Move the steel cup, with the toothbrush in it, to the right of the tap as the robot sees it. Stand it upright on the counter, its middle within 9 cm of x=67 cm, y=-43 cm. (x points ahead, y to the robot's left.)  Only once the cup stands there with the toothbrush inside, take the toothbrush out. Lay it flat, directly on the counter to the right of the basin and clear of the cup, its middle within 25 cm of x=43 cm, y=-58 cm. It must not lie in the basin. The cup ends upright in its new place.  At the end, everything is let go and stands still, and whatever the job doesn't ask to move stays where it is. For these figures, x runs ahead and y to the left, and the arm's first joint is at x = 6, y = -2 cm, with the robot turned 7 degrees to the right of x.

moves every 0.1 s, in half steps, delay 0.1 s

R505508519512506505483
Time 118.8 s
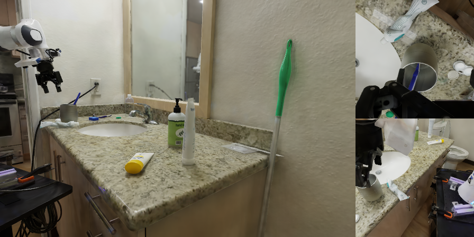C509 R339516515515598515406509534088e323408395

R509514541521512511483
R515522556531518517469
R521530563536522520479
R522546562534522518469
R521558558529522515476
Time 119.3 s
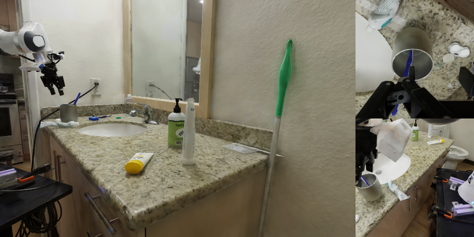C509 R340519525509594532409494541053e325408400

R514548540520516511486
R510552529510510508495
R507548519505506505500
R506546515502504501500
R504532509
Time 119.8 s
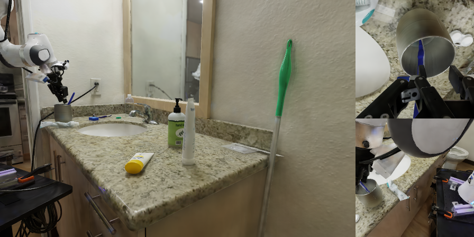C509 R342529531506592539412486546038e329409409

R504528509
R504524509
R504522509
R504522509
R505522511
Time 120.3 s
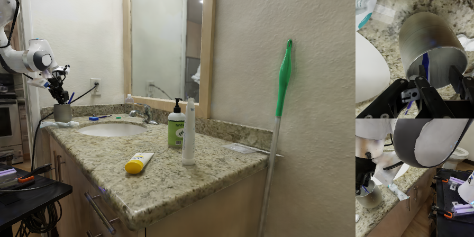C509 R342534531506592538412487546038e331410414

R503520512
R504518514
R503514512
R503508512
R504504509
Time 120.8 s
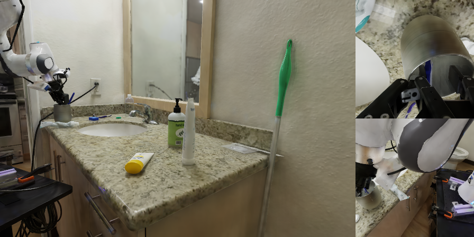C509 R342537532506592539412487546038e333411417

R504504507
R504504507
R504504507
R503504505
R503504503
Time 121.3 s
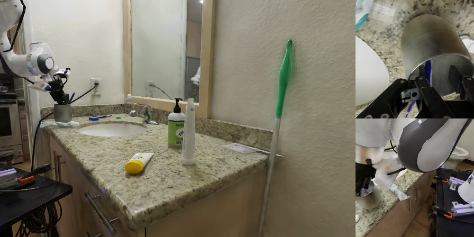C509 R342537533507592539412487546038e333411417

R501504502
R500504500
R498504499
R497504497
R497504497
R497504497
R497504497
R499504496
R499504496
R497482490
R496460485
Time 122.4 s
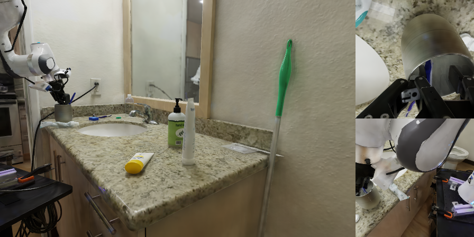C509 R343537533507592539413486547038e333411417

R492432477
R492408471
R483406473501494496500
R474416478501492496500
R466434482501490498500
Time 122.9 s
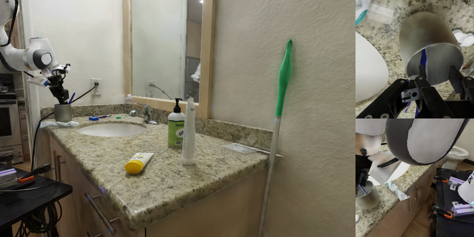C509 R341530533505592539413485547038e331410413

R469452483499490498500
R475462484499490498500
R479464485499492498500
R480464487499492498500
R480462489499492498500
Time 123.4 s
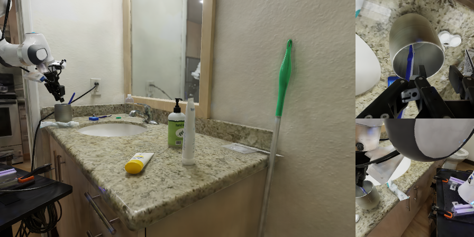C509 R336526532504592540411485544038e328409409

R479460489499492498500
R483462490499494498500
R489462490
R494464491
R496466491
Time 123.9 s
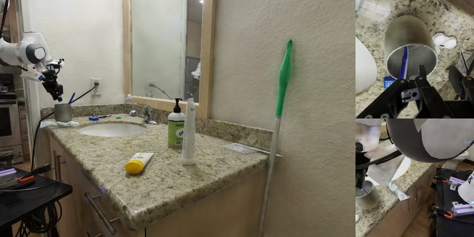C509 R334525532504592539411486542038e327409407

R496468491
R496468491
R496470493
R498478494
R501488496
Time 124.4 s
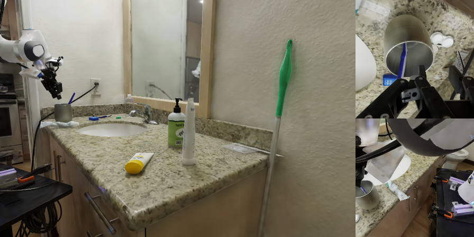C509 R333522532504592539410486541038e326409405

R503500497
R503506497
R504510499
R502508499
R500508500
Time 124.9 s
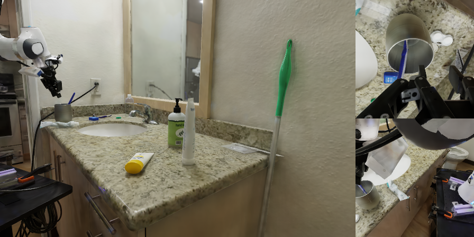C509 R333520531504592539410487541038e326408403

R499506502
R497504503
R497502505
R499502504
R500500506
R500500506
R500498506
R500498506
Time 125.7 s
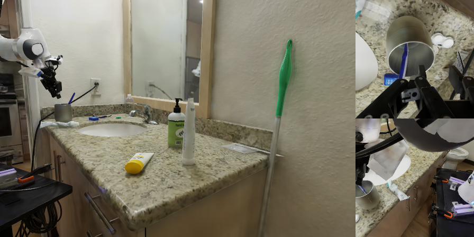C509 R333521530504592539410487541038e326408403

R501498504
hold
hold
hold
R498520507
R497540511
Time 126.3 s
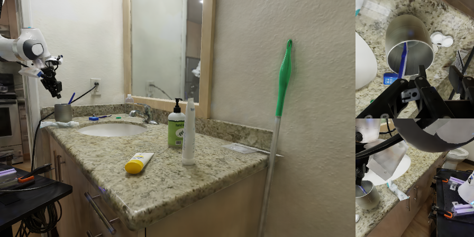C509 R333521531504592539410486541038e326409404

R498556515
R499562513
R501556512
R503538510
R502528508
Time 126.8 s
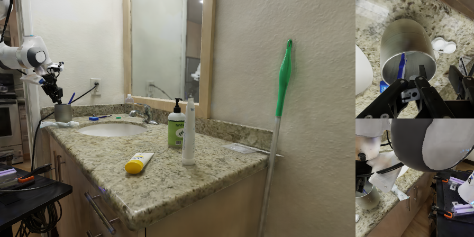C509 R332530533503592539409486540038e329409411

R502520508
R502518508
R502518508
R502520508
R502520508
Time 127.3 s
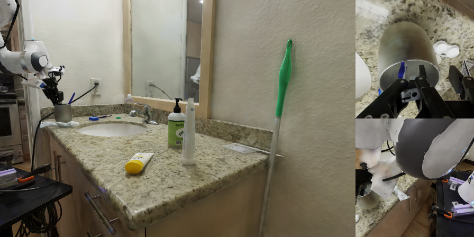C509 R332534534503592539409486540038e331410416

R503518505
R503512505
R503506503
R505500503
R505498503
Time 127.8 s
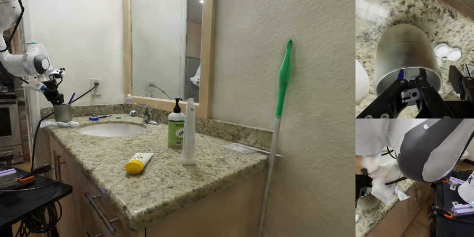C509 R332537534503592539410486540038e332411419

R504498501
R504498501
hold
hold
hold
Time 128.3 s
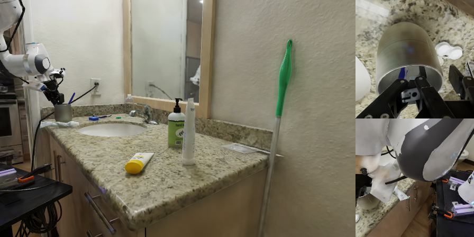C509 R333537535504592539410486541038e333411419

hold
hold
hold
hold
hold
R502500499500498500461
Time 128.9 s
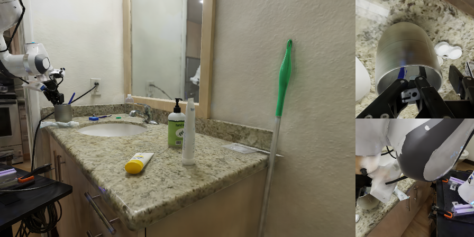C509 R333537535504592539410486541038e333411419

R502500499500498500461
R502500499500498500465
R499500498500498500475
R499500498500498500486
R499502498500498500493
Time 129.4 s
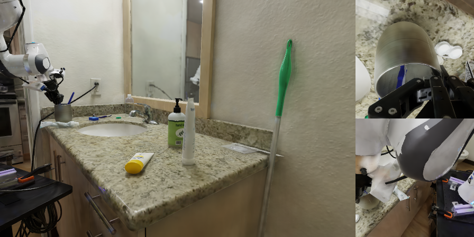C509 R333537535504592540410486541006e333411419

R499502498500498500493
R499502498500500500493
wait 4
R499496498
R499490498
R498464494
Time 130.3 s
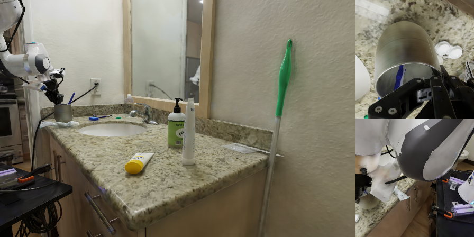C509 R333537535504592540410486541006e332411418

R498438492
R499412488
R502392483
R500408484
R496432485
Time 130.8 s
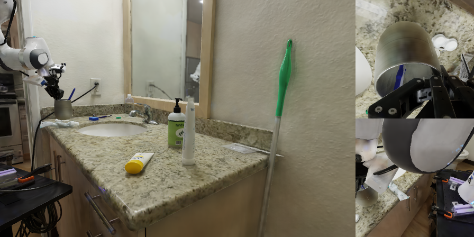C509 R333527535503592540410485541006e329410413

R495460487
R495478489
R496486491
R496486491
R496484493
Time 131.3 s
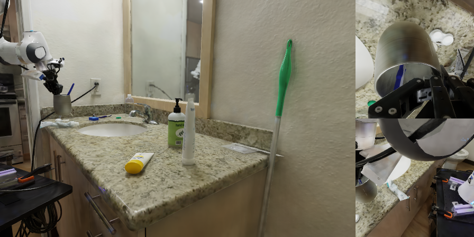C509 R333524534503592540410486541006e327409408

R499484496
R501488498
R502494499
hold
R502504499
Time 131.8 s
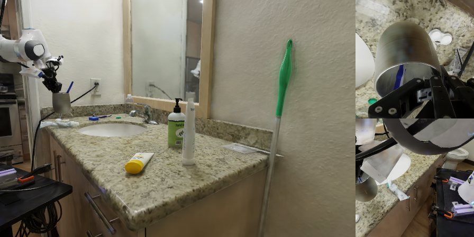C509 R333521533504592540410486541006e326409406

R500506500
R500504500
R498504501
R499504502
R499504502
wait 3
R527484493
R554468486
R577452478
R585442470
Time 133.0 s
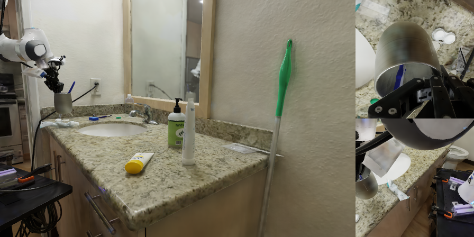C509 R337520533503592539410486541006e327409405

R582436466
R556448471
R556456471
R563462471
R577466472
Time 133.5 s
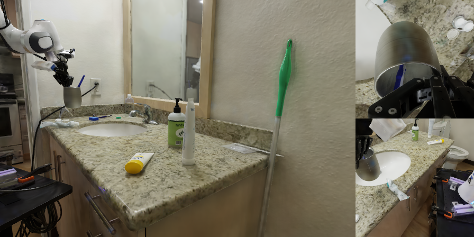C509 R351512529504592540410486541006e327408398

R564472477
R569478480
R574482483
R587484484
R574484489
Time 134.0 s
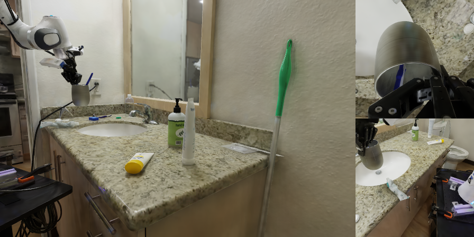C509 R365509525504592540410486541006e328408395

R578486490
R583490493
R595494494
R582496497
R586498498
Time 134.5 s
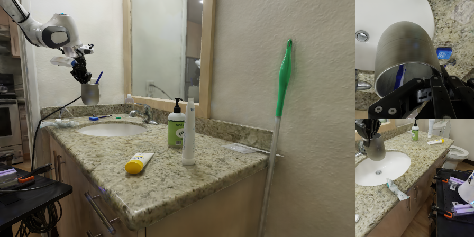C509 R381508521504591540410486541006e331408396

R589498500
R598498497
R584498499
R586498498
R591498499
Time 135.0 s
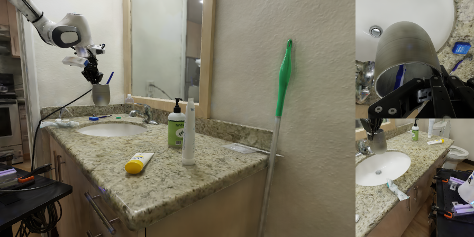C509 R395508519504591540410486541006e335408399

R600498497
R586498498
R589500500
R591500499
R601502498
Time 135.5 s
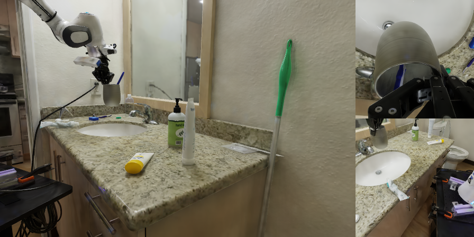C509 R409508518504591540410486541006e339409404

R586502498
R591506499
R593510500
R604514502
R587514502
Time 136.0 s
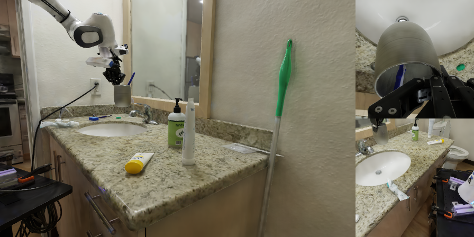C509 R424509516504591540410486541006e344410410

R592520503
R594524504
R602526504498498501493
R588522504
R590528505
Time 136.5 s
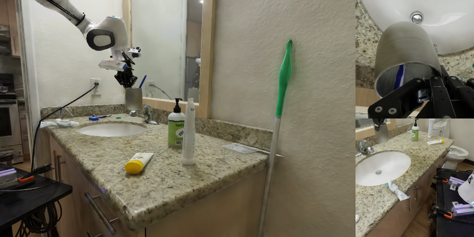C509 R437512515504591540410486540006e350413417

R593532507
R601536507
R586532504
R588536504
R590540505
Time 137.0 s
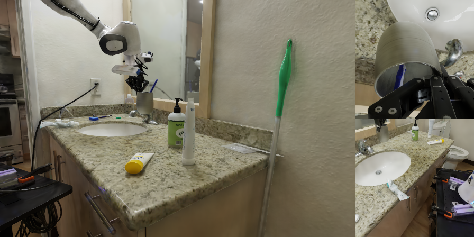C509 R451517515504592540409487540006e357418424

R597544506
R578536505
R563548504
R547552506
R539554506
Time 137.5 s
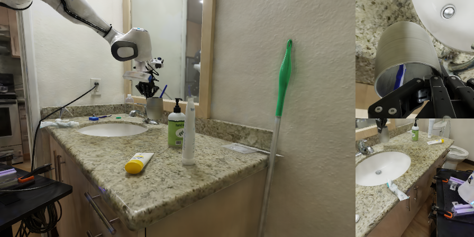C509 R463524515504592539409487540006e365424430

R533546506
R528540505
R524534504
R522530505
R522526505
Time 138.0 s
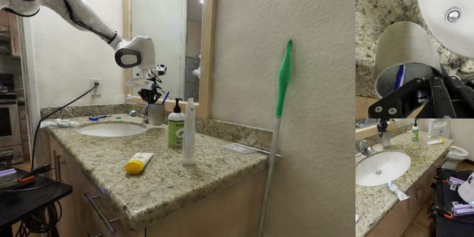C509 R465532515502592539409486539006e369428433

R521526503
R521526503
R521526503
R521522501
R521516501
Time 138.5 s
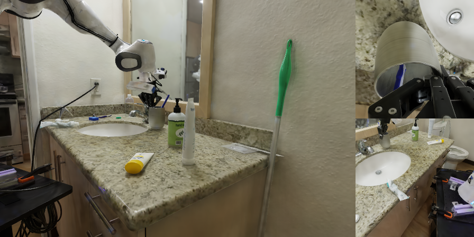C509 R465536516502592539409486539006e370429434

R519510501
R519506501
R519506501
R516506500
R512506499
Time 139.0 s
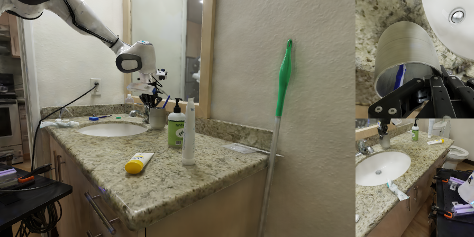C509 R467537516503592539409486540006e371430434

R506506500
R502506499
R498506501
R498506499
R498506499
R498506499
R498506499
R498506499
R498506499
R498506499
R498506499498500501525
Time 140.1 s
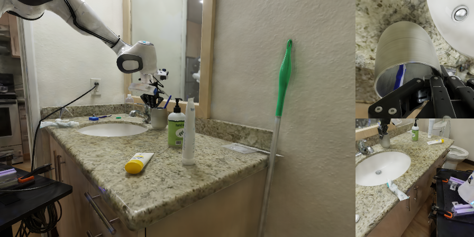C509 R468537516504592540409486540006e372430434

R498506499498500501525
R498506499498500501524
R500496500500500500514
R502484501502500499505
R502480501
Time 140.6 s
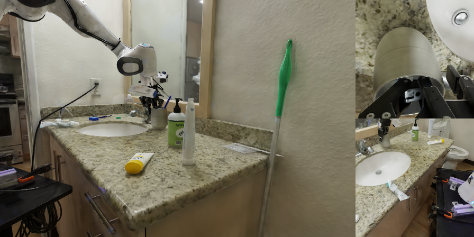C509 R468540516503592539410486540031e373431435

R500482500
R498488499
R495492495
R495494495
R495498495
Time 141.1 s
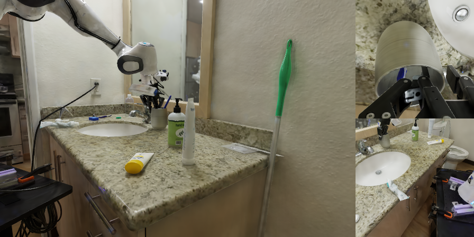C509 R468537517504592540409486540031e372431435

R494500493
R494472493
R492442494
R500418492501510498500
R507404488504520493500
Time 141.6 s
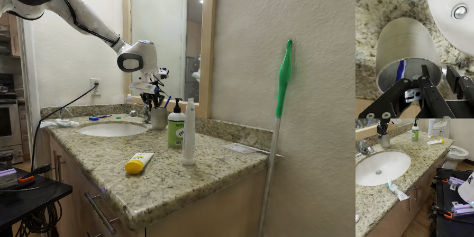C509 R469533517504591541409486540031e371429434

R511422485505532488500
R512444482506540484500
R512468482505544480505
R512482484507546480505
R512486484507546480505
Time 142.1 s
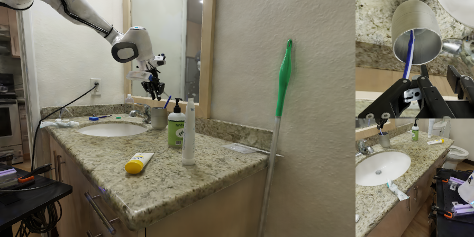C509 R473519514520588544418491556035e365424429

R516484483509546479500
R518480483509546479500
R519478485509546479500
R517476485511544479500
R518474489511544479500
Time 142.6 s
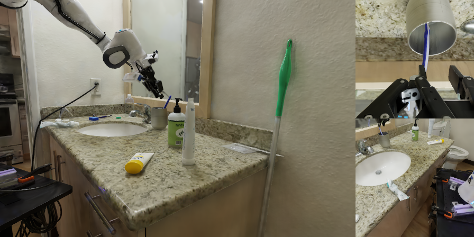C509 R478516511546580539438497579038e360422431

R511482495509530485500
R507490502506518490500
R506496507502510493500
R508498506500506494500
R508498508500504494500
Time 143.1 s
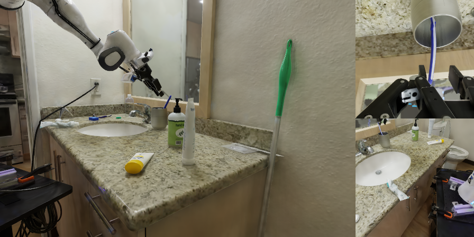C509 R479514509554577535448497586038e356422433

R507498511500502494500
R504500509
R504502507
R503500505
R505500503
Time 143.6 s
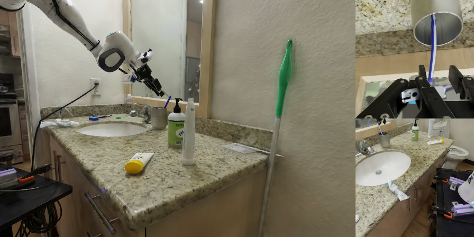C509 R479514510556575535449498586038e356422434

R504498501
R504496501
R502496501
R502498501
hold
hold
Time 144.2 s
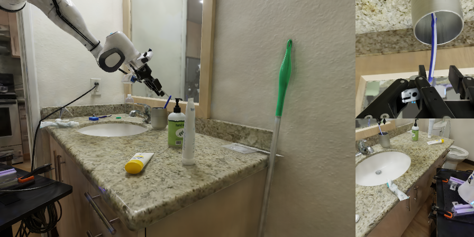C509 R479514510556575535449498586038e356423435

hold
R511520512501512502500
R522534519503520503500
R525544526503524503500
R521540525501518502500
R520536522501512502500
R521528517501508502500
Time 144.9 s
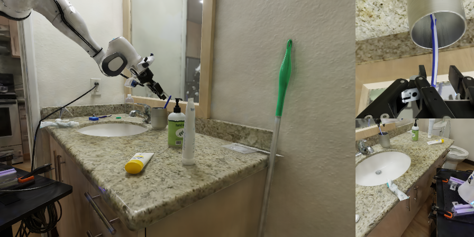C509 R482519513559575531458496591038e356427442

R521522511
R520518507
R518516506
R516516506
R513518509
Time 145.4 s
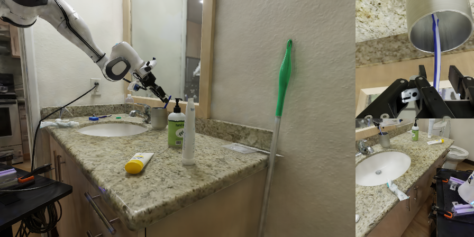C509 R485523514560575528460497592038e358431446

R513518511
R509516510
R506512509
R502508508
R500504506
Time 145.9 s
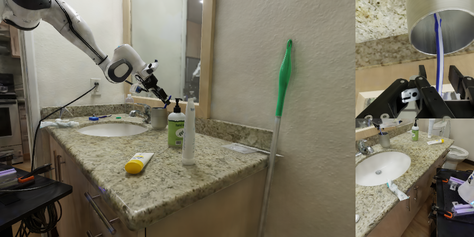C509 R487525515560575528460498592038e360433447

R499502504
R499502504
R499504502
hold
hold
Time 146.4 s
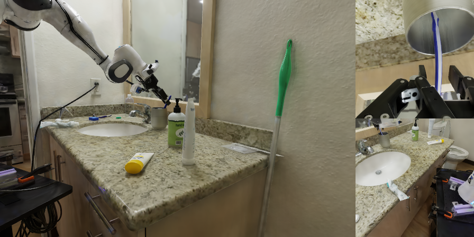C509 R488525516560575529462495592038e361433447

hold
hold
hold
R498498499498500501461
R498498499500500500461
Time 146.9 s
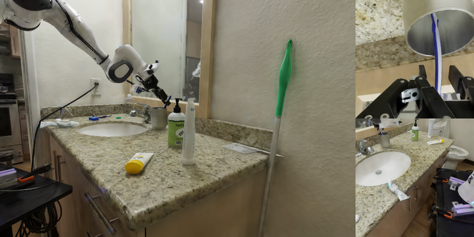C509 R488525516559575529461495592036e361433447

R499498498500500500465
R499498498500500500475
R499498498500500500486
R499498498500500500491
R499498498500500500491
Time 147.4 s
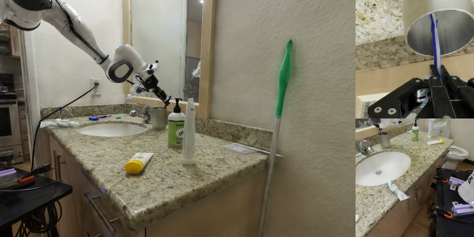C509 R487525516559576529461495592008e361433447

R499498498500500500491
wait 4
R502494499
R504490501
R514466507
R524446512
R522410513
R516384512
R503364510
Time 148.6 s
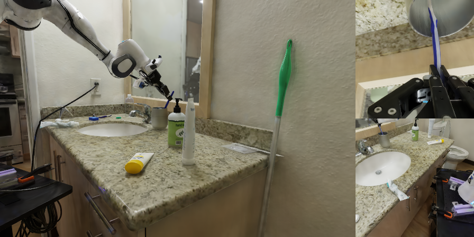C509 R492517516559575529461495592008e361432446

R489354507
R485398504
R484444502
R488486501
R492508500498506501491
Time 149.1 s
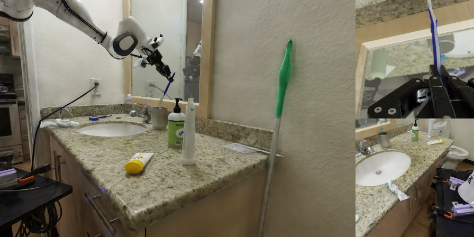C509 R492495517558575531459494591008e357426441

R492512502498506499491
R495510503
R499506502
hold
R506498498
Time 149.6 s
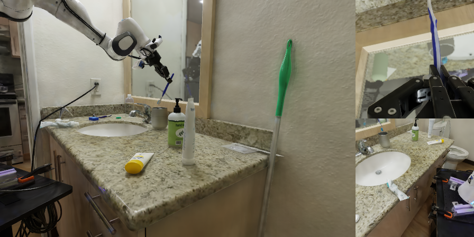C509 R490497518558576529461495592008e356426441

R506496498
R504494501
R502496501
hold
hold
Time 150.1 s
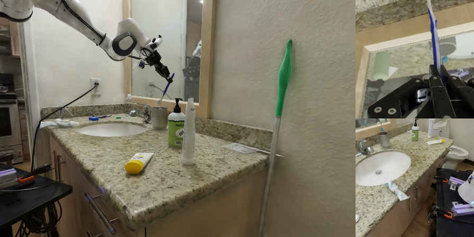C509 R491497517559575529461496592008e356427441

hold
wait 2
R488508476490494511491
R479514452482486519491
R471522427475480529491
R464520410472476536491
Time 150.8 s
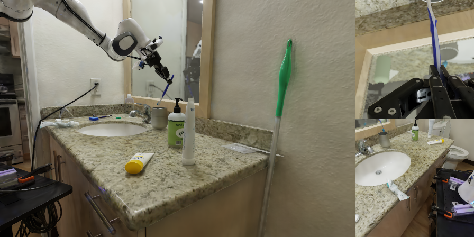C509 R490499514556579526460499592008e356426441

R459522405473472538491
R452526411473470540491
R460516442481476530491
R462524450481476530491
R462534450479476530491
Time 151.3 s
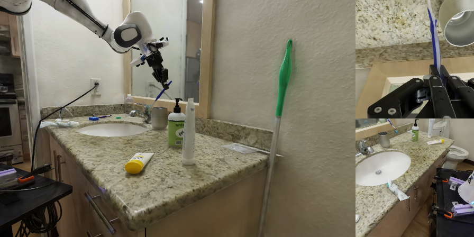C509 R486506498537592516449505586008e358423435

R470528462484480525491
R474534457482478527491
R475544453481478530491
R482540461482480525491
R487548458480478526491
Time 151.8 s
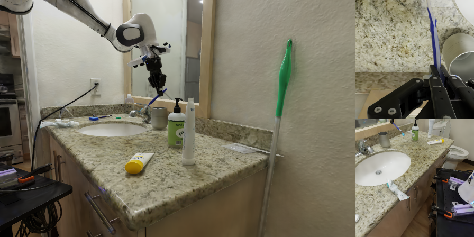C509 R479515488519598506439507579008e361424434

R486554454478476528491
R488546464482480525491
R489550459480480526491
R486554456478478528491
R488544464482480525491
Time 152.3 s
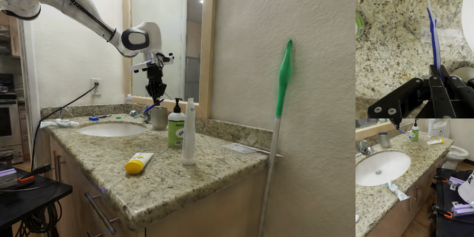C509 R476525479506600495431507572008e366427436

R487548460480480528491
R486552456479478530491
R488544464482480527491
R490550461482480527491
R489556457481480530491
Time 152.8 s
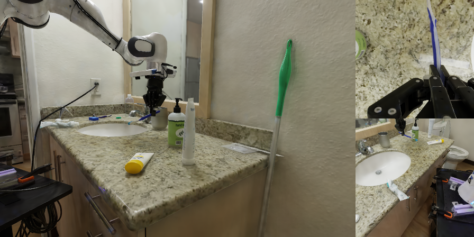C509 R472536470492598481424506564008e371433439

R488548464484482527491
R493552475489484521491
R498550484492488519491
R497546490496490516491
R498536494497492513491
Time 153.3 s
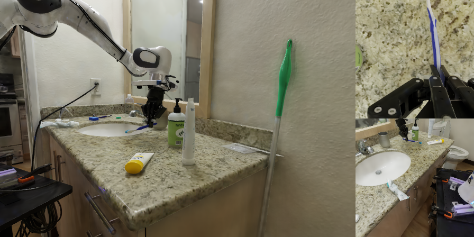C509 R470547463483594471419504558008e376440442

R500528500499494511491
R501522504503494510491
R502516508502494508491
R502514508504496507491
R504514507504496507491
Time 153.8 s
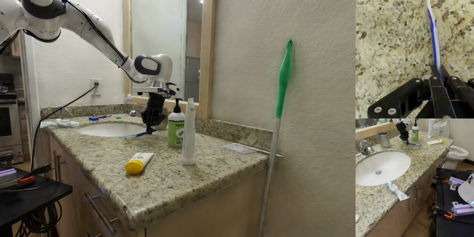C509 R470553462481593468418503557008e378443444

R504516507505496505491
R506518509505496505491
R506514509505496505491
R506510509505496505492
R507504511507496504491
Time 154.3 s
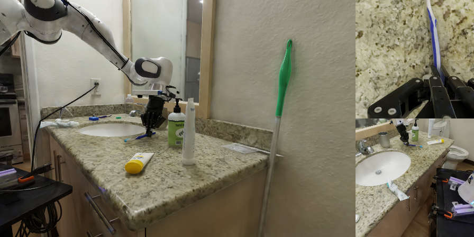C509 R469556461480592467417503556008e379445444

R507502511507496504491
R507500511507496504492
R506500509505498503491
R503500505
R499502504
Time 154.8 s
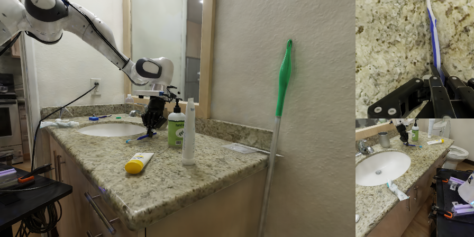C509 R470556462480593469417501555008e380445444

R497502505
R495502503
R494500502
R494498502
R494498500
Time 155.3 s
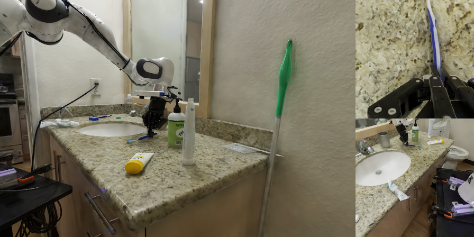C509 R471557463480593469416500555008e380446444

R496498499
hold
hold
hold
hold
R500498500500500500521
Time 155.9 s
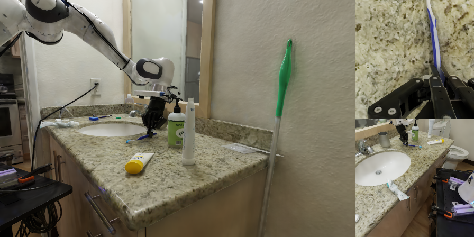C509 R470557463479593469417500555008e380446444

R500498500500500500521
R499498498500500500520
R499498498500500500510
hold
hold
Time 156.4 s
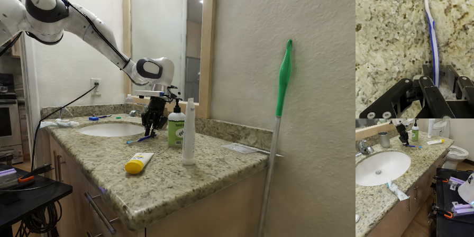C509 R470556463479593469417500555029e380446444

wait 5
R500476500
R500454500
R496418499500500500509
R489392497500500500509
R479376491499500498522
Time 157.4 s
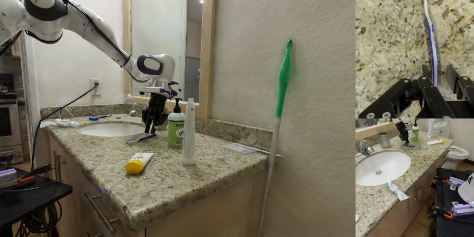C509 R470551463478593470417499556034e380444443

R473370484499498498515
R475408484498498499512
R479448485
R484484486
R490504484495498497500
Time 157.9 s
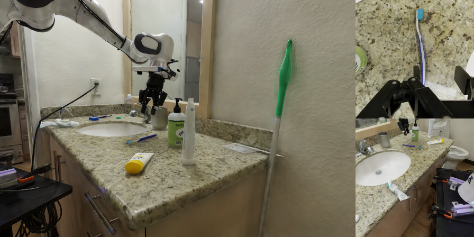C509 R468532463478593472417497556053e375436438

R492508486495498497500
R495504489495498497500
R498500494
hold
R502496501
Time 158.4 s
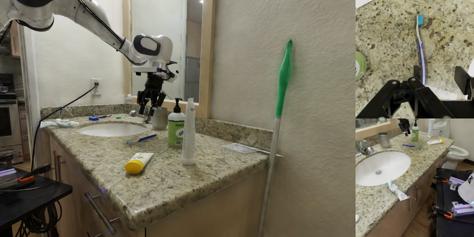C509 R467533461478592469416498555053e375435438

hold
hold
hold
R501504502
R501504502
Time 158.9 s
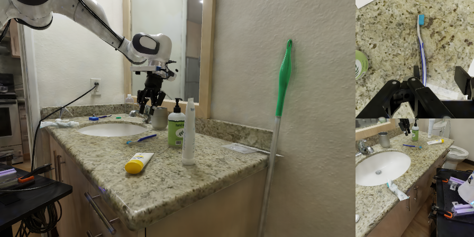C509 R467532461479593470416499555053e374434438

hold
hold
hold
hold
hold
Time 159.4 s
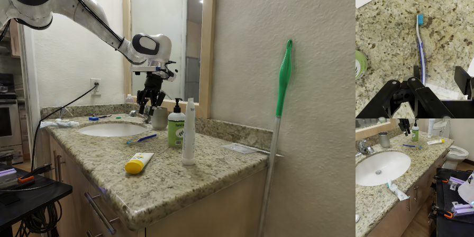C509 R466533461479593470417499555053e374434438

hold
hold
hold
hold
hold
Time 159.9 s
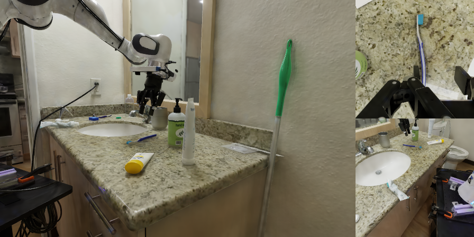C509 R466533461479593470417499555053e374434438

hold
hold
hold
hold
hold
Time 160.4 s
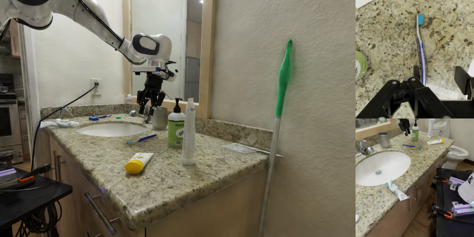C509 R466533461479593470417499555053e374434437

done
